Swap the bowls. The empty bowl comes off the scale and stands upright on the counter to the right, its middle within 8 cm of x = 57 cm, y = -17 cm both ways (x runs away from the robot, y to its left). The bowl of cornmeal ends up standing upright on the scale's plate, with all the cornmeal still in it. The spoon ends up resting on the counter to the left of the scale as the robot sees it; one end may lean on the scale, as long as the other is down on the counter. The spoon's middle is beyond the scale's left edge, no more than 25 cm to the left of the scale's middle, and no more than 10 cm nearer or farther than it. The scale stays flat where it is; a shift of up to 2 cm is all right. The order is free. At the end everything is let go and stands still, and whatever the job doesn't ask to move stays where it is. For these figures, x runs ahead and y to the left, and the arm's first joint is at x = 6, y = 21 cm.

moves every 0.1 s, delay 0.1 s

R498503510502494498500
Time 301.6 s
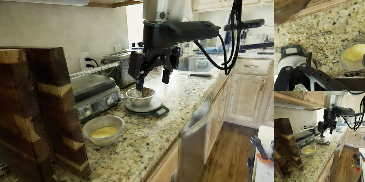C521 R509537359488598516419500441086e616430299

R496507519505489495500
R494509526506486494500
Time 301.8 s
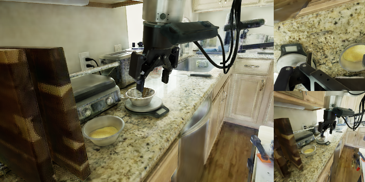C521 R509538361490598518423503437086e614430300

R494509525507484493500
R495507523507483493500
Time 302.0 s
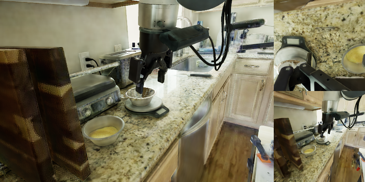C521 R507540368493597522433512426086e609428303

R495508523507484493500
R494509523507484493460
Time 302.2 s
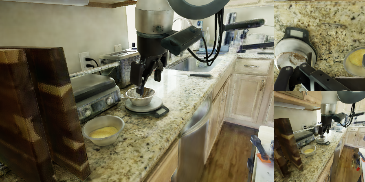C521 R507542371494597525441517421086e606428305

R495509523508483493460
R495509522507483494460
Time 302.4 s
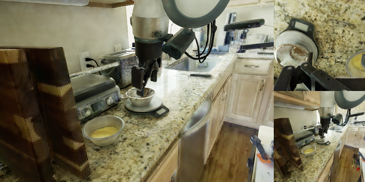C521 R505544377496595531456526414073e602427309

R495509523507484494467
R495510523507484493477
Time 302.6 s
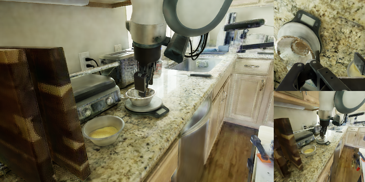C521 R505545380497594534465531412057e599427311

R494511523508484493488
R494511522507484493500
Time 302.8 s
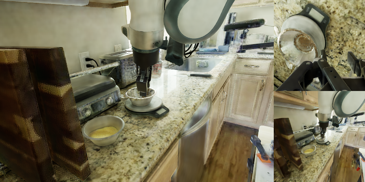C521 R504548386497592540481539410039e595427315

R495511521507484494500
R497506513504490497500
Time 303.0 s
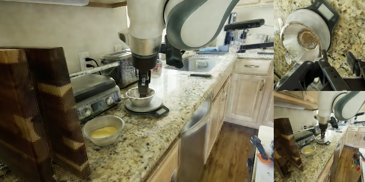C521 R503550389497590543491543410040e593428317

R497505510504493498500
R498504510504492496500
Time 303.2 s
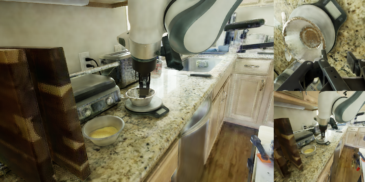C521 R503551392496589546500546411040e591428320

R497505510503494497500
R497505509501497499500
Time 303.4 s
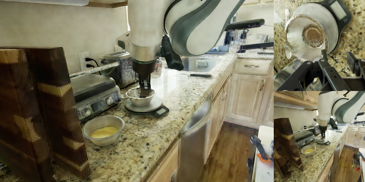C521 R502553393496588547505548412040e590428321

R498503507
R499504507501498500500
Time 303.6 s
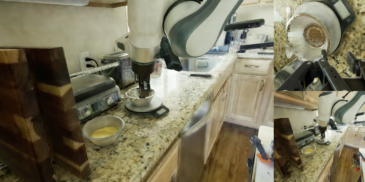C521 R502553395496588548506548413040e589428323

R498504508
R498503507501499500500
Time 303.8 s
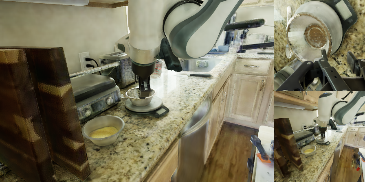C521 R502554396495587548508549413040e589429324

R497503507
R498502505
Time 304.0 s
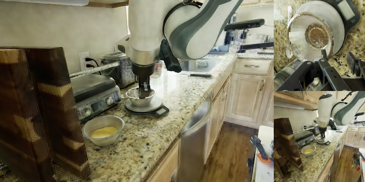C521 R501555397495587549509549413040e588429325

R500501503
hold
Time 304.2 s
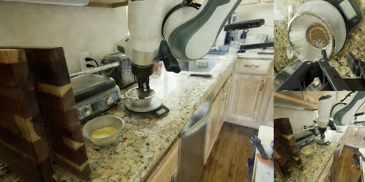C521 R501555398495587549509549413040e587429326

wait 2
R501511504
R503523508
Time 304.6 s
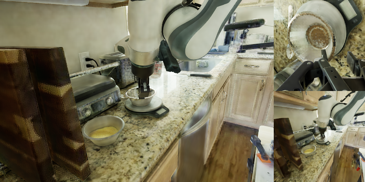C521 R501556398495587549508549413040e587429327

R501526511
R498518511
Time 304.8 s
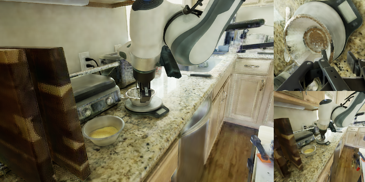C521 R502563400495587548508549413040e584431331

R497508508
R499508504
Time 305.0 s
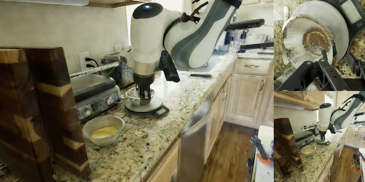C521 R502565402495587549508549413040e582431334

R499504503500499500460
R499501502500499500460
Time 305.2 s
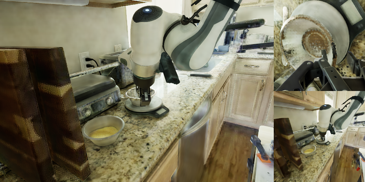C521 R502566402495587549509549413038e582432335

R500500501500500500463
R501500501500500500473
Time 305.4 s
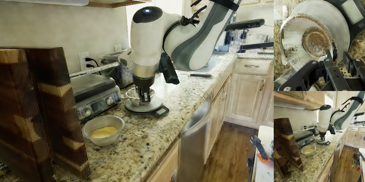C521 R502566403495587549509549413021e582432335

R500500500500500500484
R500500500500500500492
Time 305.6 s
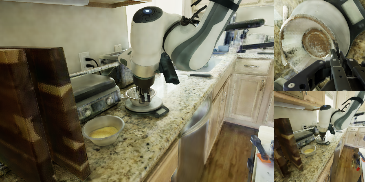C521 R502566403495587549509549413008e582432335

R501492500500500500492
R501485501500500500492
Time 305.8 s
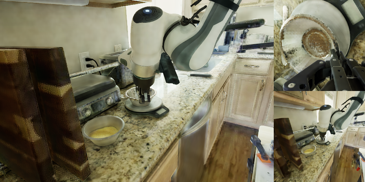C521 R501565403495587549509549413008e582432334

R503480501
R504482501
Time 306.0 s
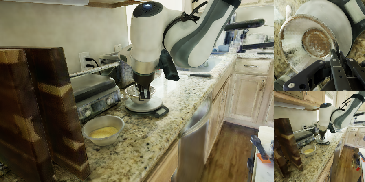C521 R502562403494587549509549413008e584431333

R506482504
R508481507
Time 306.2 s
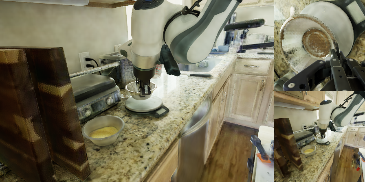C521 R502557404494587549509549413008e586430329

R507488504
R503497500
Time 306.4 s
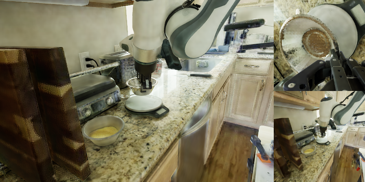C521 R504554405494587549509549414008e587429328

R500502499
hold
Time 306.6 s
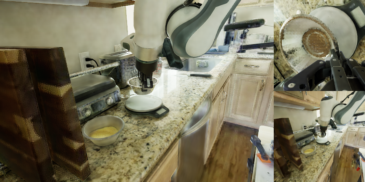C521 R505554405495587549509549413008e588429327

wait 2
R506501508500501500492
R514503516500503500492
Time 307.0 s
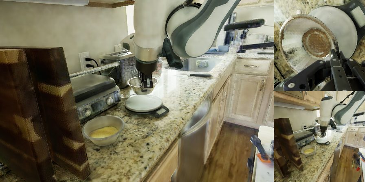C521 R505554406495587549508549413008e588429327

R522503525500505500492
R523503526500505500492
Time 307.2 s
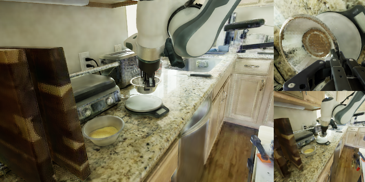C521 R508555410497587549506549413008e588429328

R523502526500506500492
R522501526500506500492
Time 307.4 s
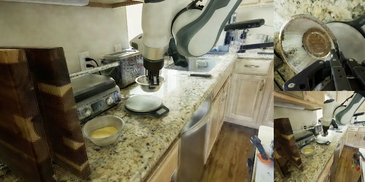C521 R515555416499587549501549413008e589429330

R523501526500506500492
R523501526500506500492
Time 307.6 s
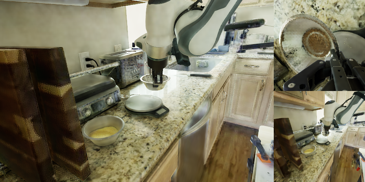C521 R520555422502587549496549413008e589430332

R523501526500506500492
R523500527500506500492
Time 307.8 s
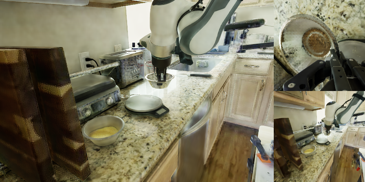C521 R524556426504587548493549413008e589430333

R523499527501506500492
R523500526500506500492
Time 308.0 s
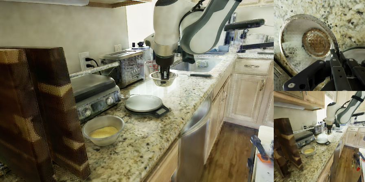C521 R529556432506587548489549413008e590430335

R522500526500506499492
R523500527500506499492
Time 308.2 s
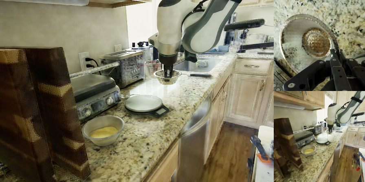C521 R534556437508587548485549414008e590431337

R523501527500506500492
R523503526500506500492
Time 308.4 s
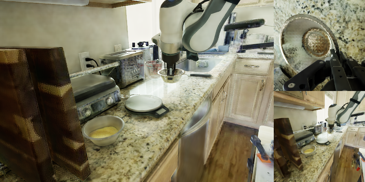C521 R540556444512587548480549415008e590431340

R523504526500506500492
R518513522500504500492
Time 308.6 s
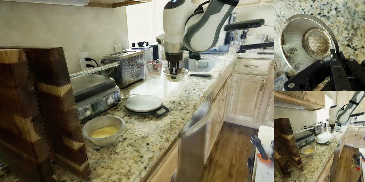C521 R545557450514587547476549416008e590432343

R514521516
R509523512
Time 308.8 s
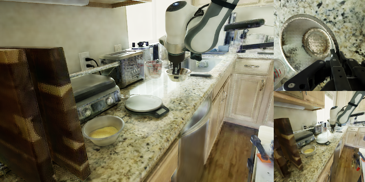C521 R547559452515587546475549416008e589434346

R507516510
R504511506
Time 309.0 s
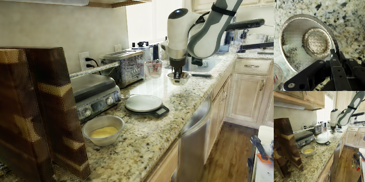C521 R550565455514587546475549416008e588436351

R501512501
R500512501
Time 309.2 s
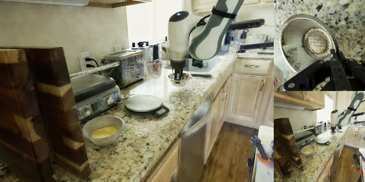C521 R550567455514587546475549416008e588437352

R500508502
R500505502
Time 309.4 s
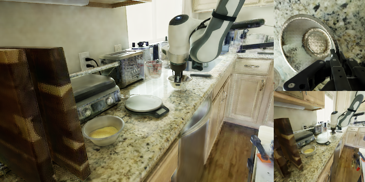C521 R550569455514587546475549416008e587437354

R500506500
R500507500
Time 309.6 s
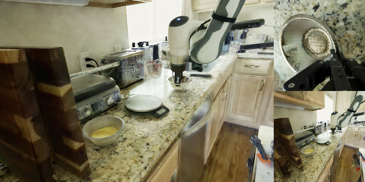C521 R550570455514587547475549416008e587438355

R500507501
R500505502
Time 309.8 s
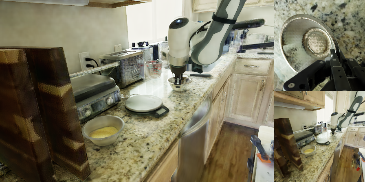C521 R550572455514587546475549416008e586439356

R499502501
hold
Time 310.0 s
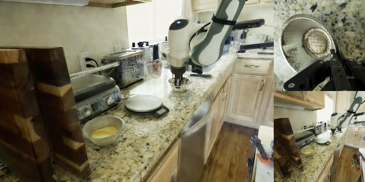C521 R550573456514587547475549416008e586439356

R500500499500500500526
R501501500500500500526
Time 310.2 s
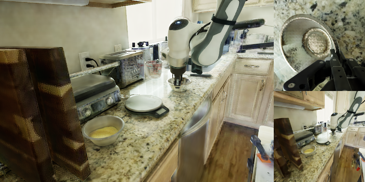C521 R550573456514587547475549416009e586439356

R501501500500500500525
R500500500500500500515
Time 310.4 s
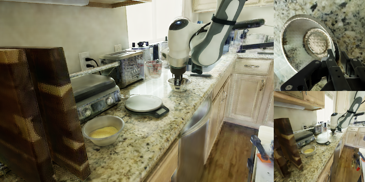C521 R550573456514587547475549416023e586439356

R499500500500500500505
hold
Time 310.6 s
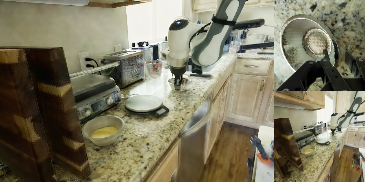C521 R550573456514587547475549416034e586439356

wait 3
R498488494
R496477488
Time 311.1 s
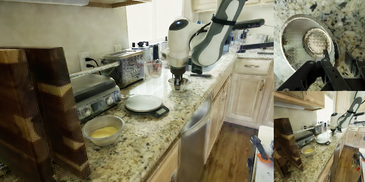C521 R550572455514587547475549416033e587438355

R487468481
R480470480498499500500
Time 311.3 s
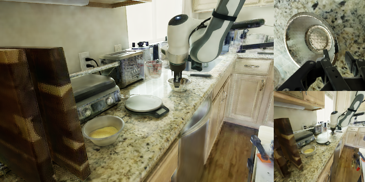C521 R548567453514587547475549417033e587436351

R470483487494496503500
R468493494490494505500
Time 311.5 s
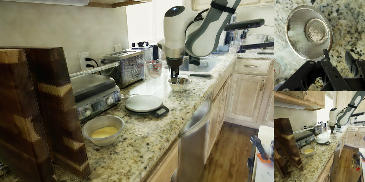C521 R543561449513588546476548415033e588434347

R466501499488492506491
R464503501488492507491
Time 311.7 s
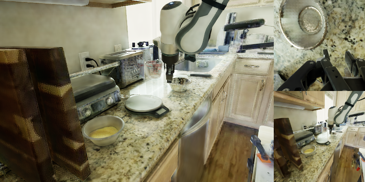C521 R534560448505592538479538410031e587435348

R463503500488492507494
R465502501489491506500
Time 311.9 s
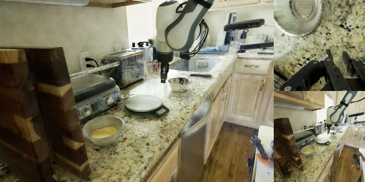C521 R528561448500595532482532407024e586436350

R464502501489492506500
R464503501488492506500
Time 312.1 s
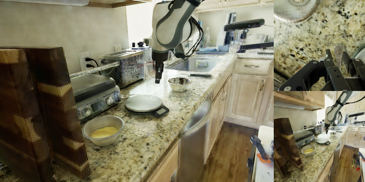C521 R521561448495597525486524404025e585438353

R464504501488491507500
R465504501489492507500
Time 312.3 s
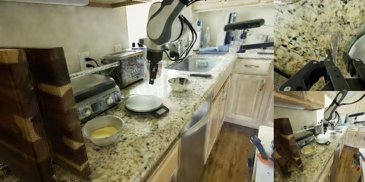C521 R511562448488598514493513401025e584441359

R479503500493495504500
R483505500495497502500
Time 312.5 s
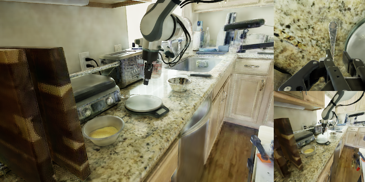C521 R507563448484598509496508400025e583443362

R483506499496497502500
R479508499496497503500
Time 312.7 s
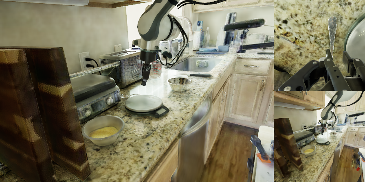C521 R502564448483598504498504400025e582446365

R484507501497498502500
R489504501498498502500
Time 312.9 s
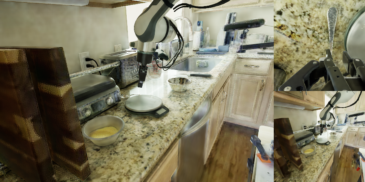C521 R499566448481598502500502400025e581448367

R490502500498498502500
R492502500
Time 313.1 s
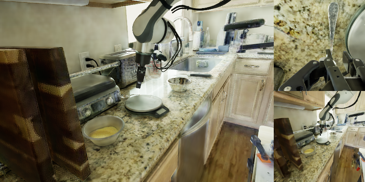C521 R498567448480598501501501400025e581449368

R495502500
R495502500
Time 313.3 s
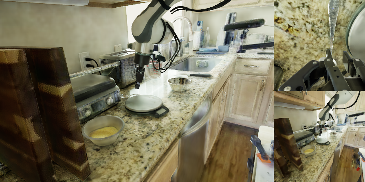C521 R496567448480598500501500400025e581450369

R494503500
R493504500
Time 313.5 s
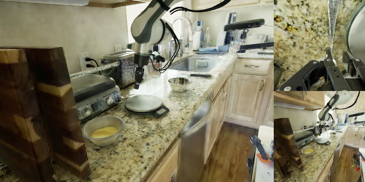C521 R495568448479598500501500400025e580451370

R495503501
R498501501
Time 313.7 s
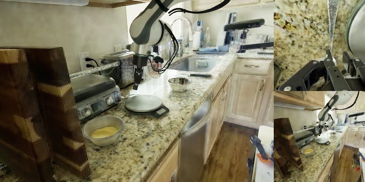C521 R494569447479598500501500400025e579451370

hold
hold
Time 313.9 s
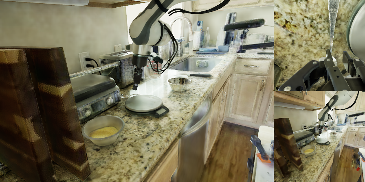C521 R494569447479598500501500400025e579452370

hold
R498511502
R495523504
R493525504
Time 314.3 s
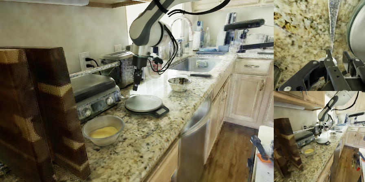C521 R493573448480598500501500400025e578454372

R494517503
R498506501
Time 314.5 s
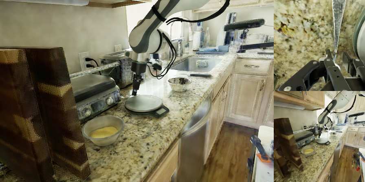C521 R492577448479598500501500400025e577456374

R499505501
R499505501499500500475
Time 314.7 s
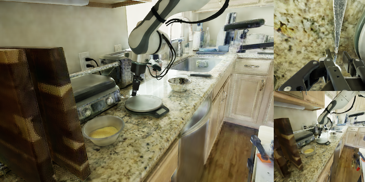C521 R492578448480598500501500400025e577457374

R499502501499500500475
R499499500500500500478
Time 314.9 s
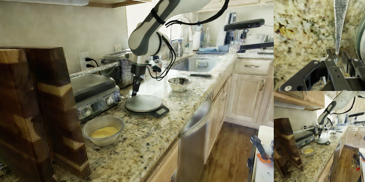C521 R491579449480598499501500400011e576457375

R500498500500500500489
R500499499500500500493
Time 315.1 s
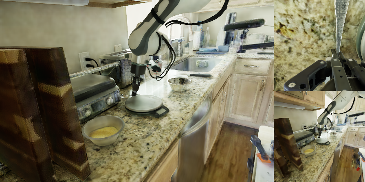C521 R491579449480598499501500400006e576458375

R501499500500500500493
R503488500500500500494
R505476500
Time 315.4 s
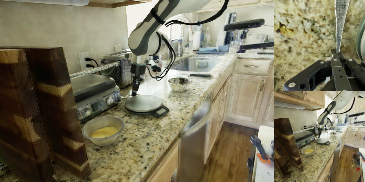C521 R491578449480598500501500400006e577457374

R509469499
R512473497
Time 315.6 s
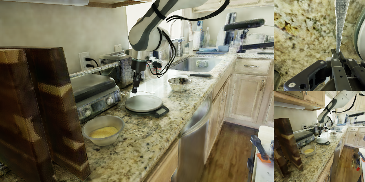C521 R493572449480598500501500400006e578454373

R516482498
R517484499
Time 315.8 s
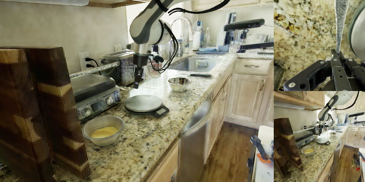C521 R495567449480598500501500400006e580451370

R509490499
R501497498
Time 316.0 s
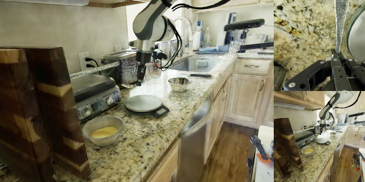C521 R499564449480598500501500400006e582449368

R497502498
R499502501
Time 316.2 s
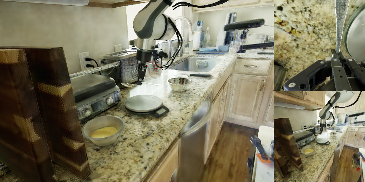C521 R499564448480598499501500400006e582448368

hold
hold
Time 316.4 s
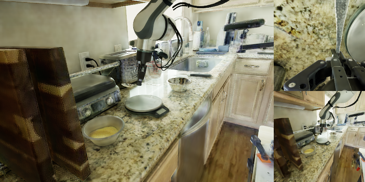C521 R499564449480598500501500400006e582448368

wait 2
R506500488500504500494
R512499475500509500494
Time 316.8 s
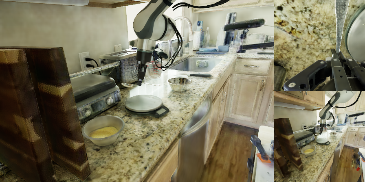C521 R499564448479598499499499400006e582447367

R519498466501513500494
R519498466501514500494
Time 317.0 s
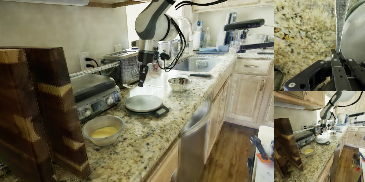C521 R503564441480598502489499401006e584443362

R518500467500514500494
R516500467500515500494
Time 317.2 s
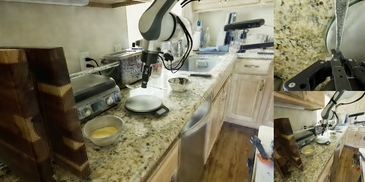C521 R506564436480598503482499402006e585440357

R511499465501515500494
R507499464501514500494
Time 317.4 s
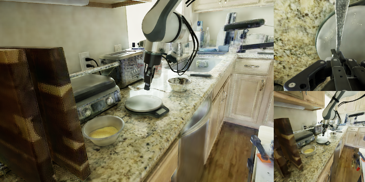C521 R508564429480598505471499404006e585437351

R498500464501513500494
R493500466500512500494
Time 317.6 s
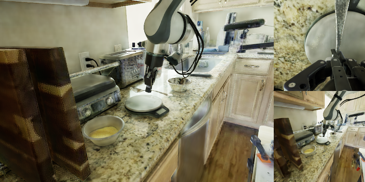C521 R509564420481598508459499409006e585434344

R490500466500511500494
R490500468501506499494
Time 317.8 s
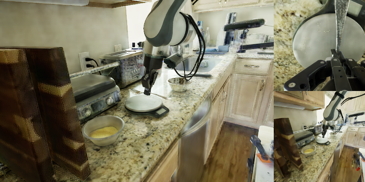C521 R506564412481598509452499413006e585433340

R489500468
R487501468
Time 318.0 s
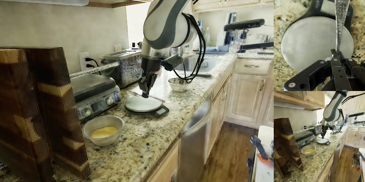C521 R503564406482598510451500413006e585432337

R487501469
R487502469
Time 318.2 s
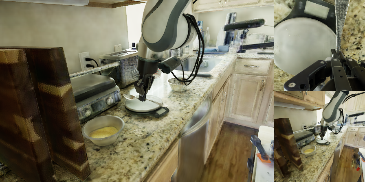C521 R501564401482598510451500413006e584431336

R487502468
R490511475
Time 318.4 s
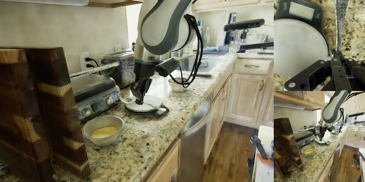C521 R497565392482598510451500413006e583431334

R494518484
R496521490
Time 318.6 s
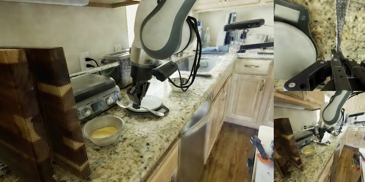C521 R495568388482598510451500413006e582432335

R496517492
R497510493
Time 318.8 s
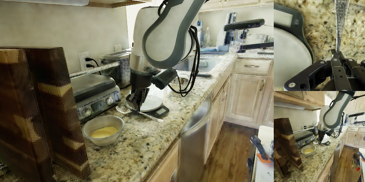C521 R495571387482598510451500413006e581433337

R499509496
R500509500
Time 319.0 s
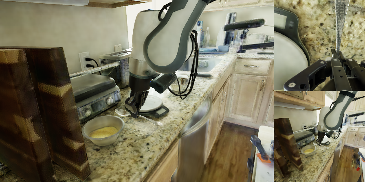C521 R494573385482598510451500413006e580433338

R501509501
R500508500
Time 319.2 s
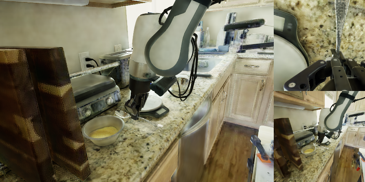C521 R494576385482598510451500413006e579434340

R500504499
R500504500
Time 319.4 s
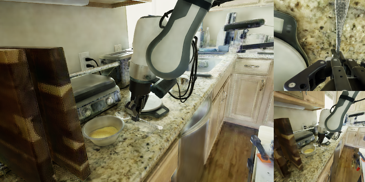C521 R494577385482598510451500413006e578435340

R500505501
R500506501
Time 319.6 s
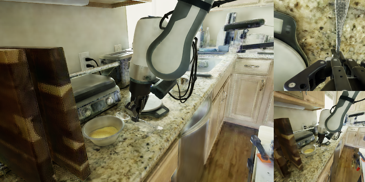C521 R494577385482598510451500413006e578435341

R500504500
hold
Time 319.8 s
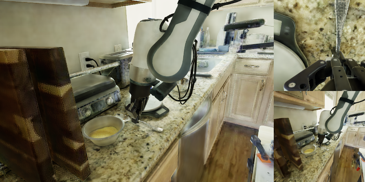C521 R494579385482598510451500413006e577435342

R500500500500501500518
R500500500500501500518
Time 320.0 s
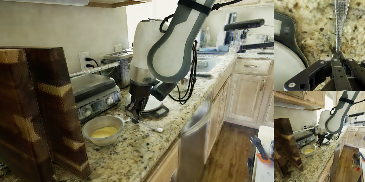C521 R494579385482598510450500413006e577435342

R501500500500500500517
R501500500500500500507
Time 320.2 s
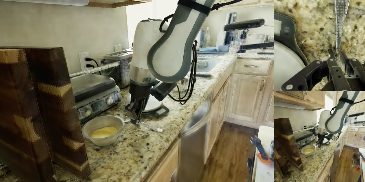C521 R494578385482598510450500413024e577435342

hold
hold
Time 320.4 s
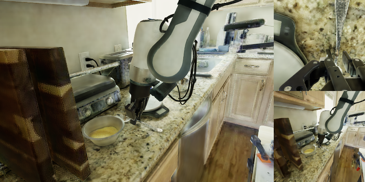C521 R494578385482598510450500413024e577435342

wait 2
R501487499501499500500
R502474498501498500500
R503469496504491498500
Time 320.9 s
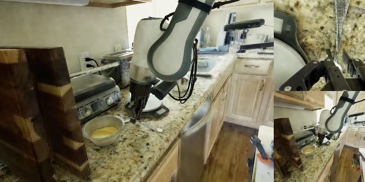C521 R494574386481598511451501413024e580433338

R503475494507484497500
R500482492508483498500
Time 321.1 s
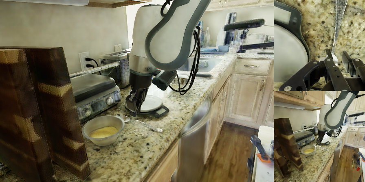C521 R494569385482597513459505409024e582431333

R500484491508483498500
R496485487508483498516
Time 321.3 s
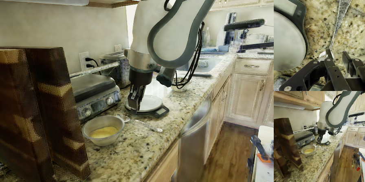C521 R494564383481597518475513404024e584430328

R495488484508483497516
R494493482508483497513
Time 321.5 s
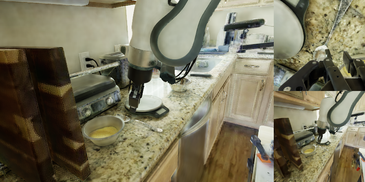C521 R493562380481596520484517403031e586429325

R494496482508483498500
R492499482508483498500
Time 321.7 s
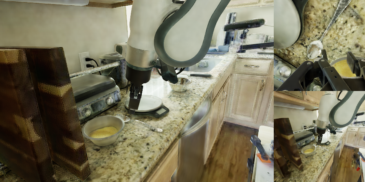C521 R492560375479595524501525403040e587429322

R492501482508483498500
R491501482509483498500
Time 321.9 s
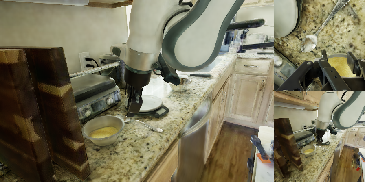C521 R490560371478594527514530406040e587429321

R492501482509483498500
R493501483508483498500
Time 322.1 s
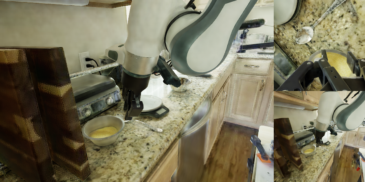C521 R488561368476593529524535409040e586429321

R492501483508483498500
R492502482508483499500
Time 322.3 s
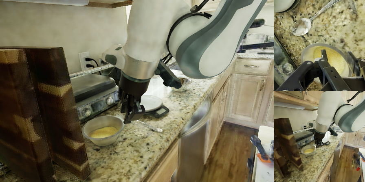C521 R487561364473591531536539416040e586429320

R492502483508484499500
R494501490505491499500
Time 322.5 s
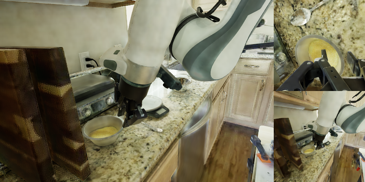C521 R486561360470590533547544424040e586429320

R494501493504493499500
R495501492504491499500
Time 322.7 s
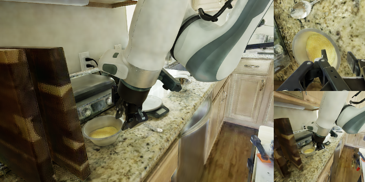C521 R484561358469588535554547430040e585429320

R496502493503494500500
R496501495501497500500
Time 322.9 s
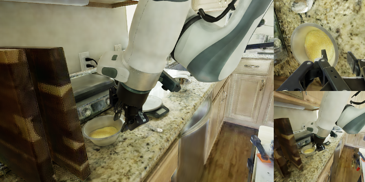C521 R484562356467588535557548434040e585429320

R496501494
R496501493501498499500
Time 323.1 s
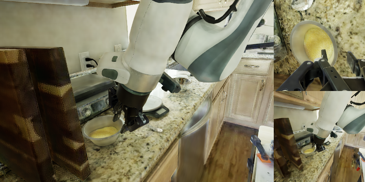C521 R483562355466588535558548434040e585429320

R496502493
R496501494501498500500
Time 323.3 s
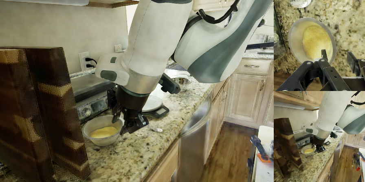C521 R483562354467588535559548435040e585429320

R496502495501498500500
R497501497
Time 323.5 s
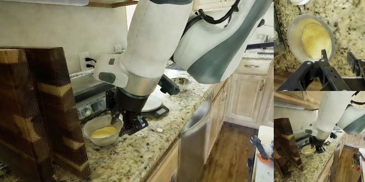C521 R483562352466587535560549437040e584429321

R497500499
hold
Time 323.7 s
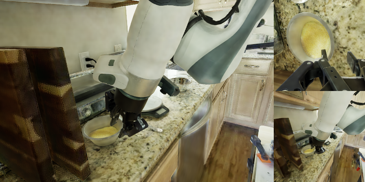C521 R482562352466587535561549437040e584429321

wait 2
R495512505
R492523509
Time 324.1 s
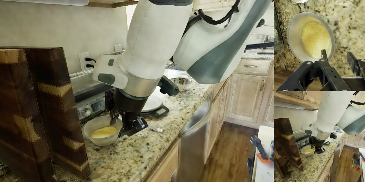C521 R482563352466587536560549437040e582430324

R490525510
R491517509
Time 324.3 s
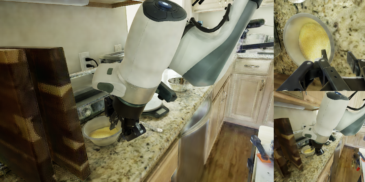C521 R481568354467587535561548437040e580431329

R494508504
R496507502
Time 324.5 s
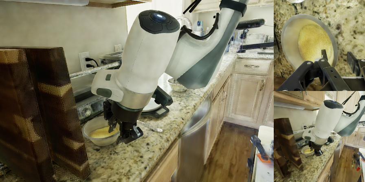C521 R479571355466587535561549437040e577433334

R498505502500500500460
R499501501500500500460
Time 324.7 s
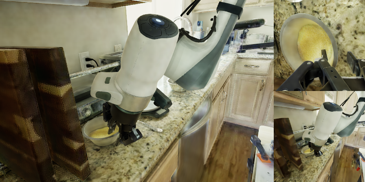C521 R479573356466587535561549437038e576434336

R499499500501500500463
R499499500501500500474
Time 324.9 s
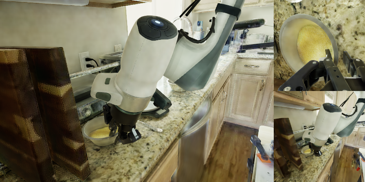C521 R479573356466587535561549437021e576434336

R500499500500500500484
R500500500500500500491
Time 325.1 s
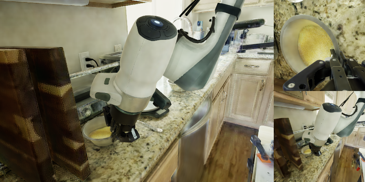C521 R478573356466587536561549437008e576434336

R500492500500500500491
R501485501500500500491
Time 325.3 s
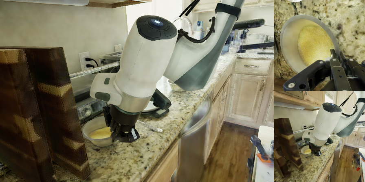C521 R478572356466587535561549437008e576434335

R502479502
R504481503
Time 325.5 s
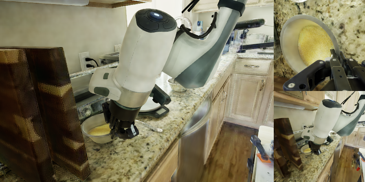C521 R478568356466587536560549437008e578432332

R505482506
R506481509
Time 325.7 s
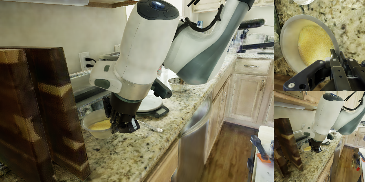C521 R479564357466587535560549437008e581431328

R504488506
R502496500
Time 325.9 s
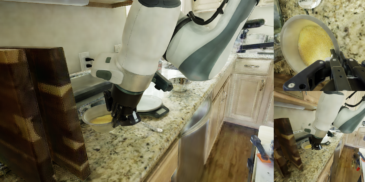C521 R480562359466587536560549437008e583430325

R499501498
hold
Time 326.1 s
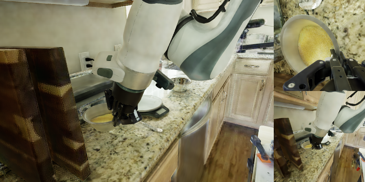C521 R481561359466587535561549437008e583430324

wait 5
R505498510500503500492
R510496519500506500492
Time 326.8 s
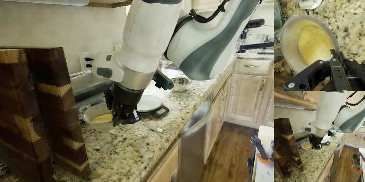C521 R481561360467587536559549436008e584430324

R515494529500511500491
R517494530500514500492
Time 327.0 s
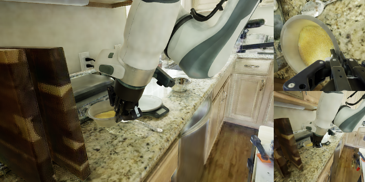C521 R483560366470587538554549431008e585429323

R518496531501514500492
R518497531501514500492
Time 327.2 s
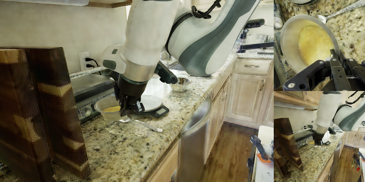C521 R487559372474587542547549426008e585429323

R518499531500514501492
R516499531500514500492
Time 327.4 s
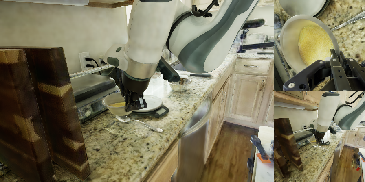C521 R490559377478587543540549423008e586429323

R516499531500514500492
R516500531500515500492
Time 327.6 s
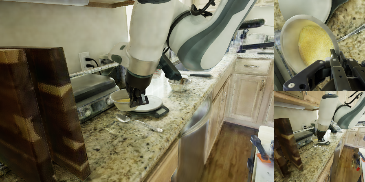C521 R494559386484587546530549418008e586429324

R516500532500513501492
R515501531500511500492
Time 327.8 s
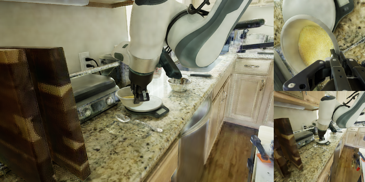C521 R497559391487587547523549416008e586429326

R513501528500509500492
R509501519501506500492
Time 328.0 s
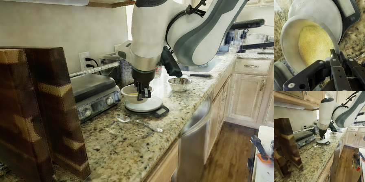C521 R501559398492587548515548414008e586430328

R507504514
R506506512
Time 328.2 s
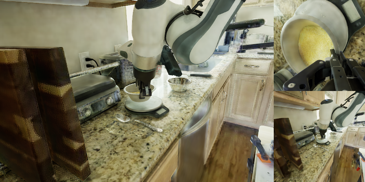C521 R502560400493587548513549414008e586430330

R506508512
R504505510
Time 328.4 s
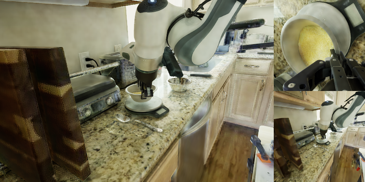C521 R504561403493587549513549414008e585430332

R503503507
R501504505
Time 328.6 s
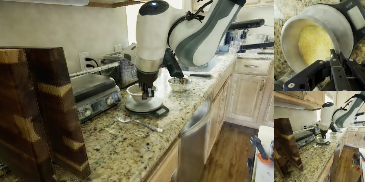C521 R505562405493587549513549414008e585431334

R500506503
R500508502
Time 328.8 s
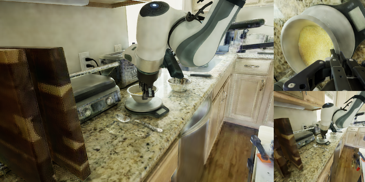C521 R505564405493587548513549414008e585431335

R500506502
R500505501
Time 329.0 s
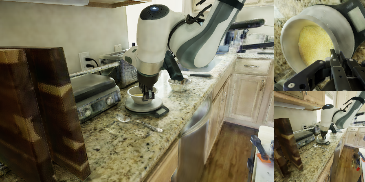C521 R505565405493587549513549414008e584432336

R500502501
hold
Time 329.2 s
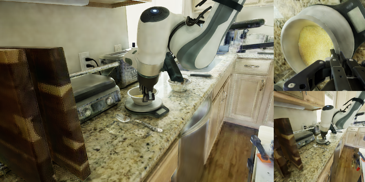C521 R505566405493587549513549414008e584432337

R500499501500500500526
R500500501500500500526
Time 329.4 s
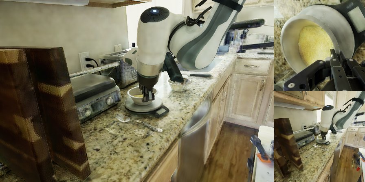C521 R505566406493587549513549414009e584432337

R500500500500500500525
R501501500500500500515
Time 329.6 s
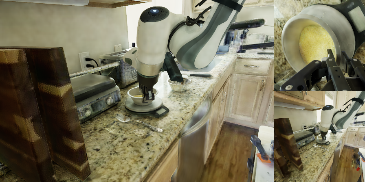C521 R504566406493587549513549414028e584432337

R501501500500500500505
hold
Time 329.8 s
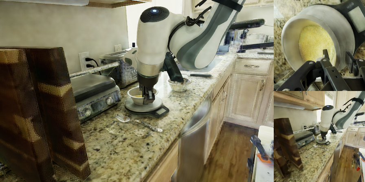C521 R505566406493587549513549414034e584432337

hold
hold
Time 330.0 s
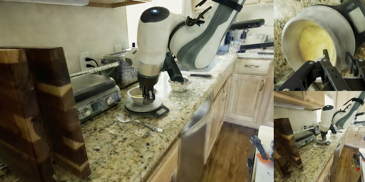C521 R505566406493587549513549414034e584432337

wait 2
R501488493
R502477487
R509459480500500500540
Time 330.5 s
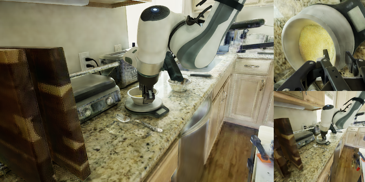C521 R504562404492587549513549414034e586430331

R516452476500500499540
R518459481500500499540
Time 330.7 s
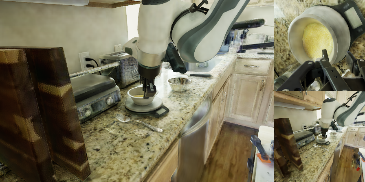C521 R507552400492587549513550414046e591428319

R517471487499500499540
R514482494498500500530
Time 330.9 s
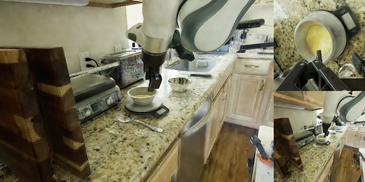C521 R510545396493587549513550414066e596428309

R512483496499500500521
R507489494500500500511
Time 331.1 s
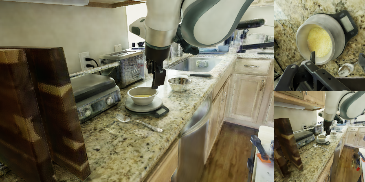C521 R512542396493587549513549414080e598428306

R503497496
R501502501
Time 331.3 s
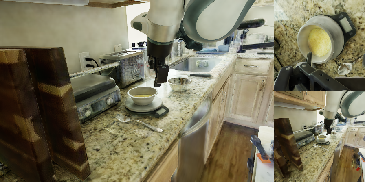C521 R513540395493587549513550414086e600428303

hold
hold
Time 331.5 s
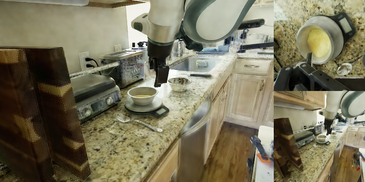C521 R513541395493587549513549414086e600428304

hold
hold
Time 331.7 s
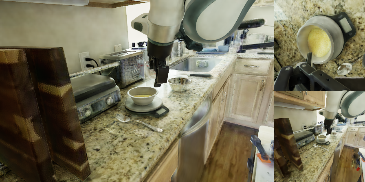C521 R513541395492587549513549414086e600428304

hold
hold
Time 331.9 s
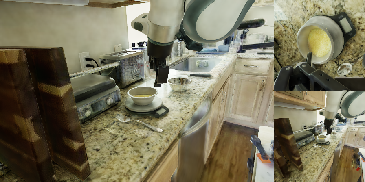C521 R513541395493587549513549414086e600428304

hold
hold
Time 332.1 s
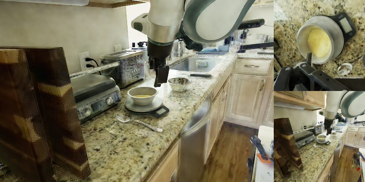C521 R513541395492587549513549414086e600428304

hold
hold
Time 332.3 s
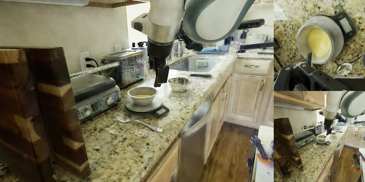C521 R513541395493587549513549414086e600428304

hold
hold
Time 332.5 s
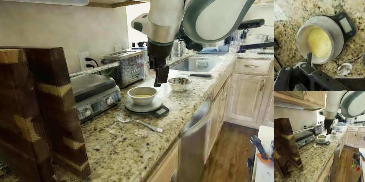C521 R513541395493587549513549414086e600428304

hold
hold
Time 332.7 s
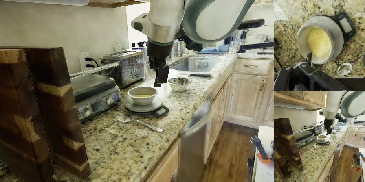C521 R513541395493587548513549414086e600428304

done
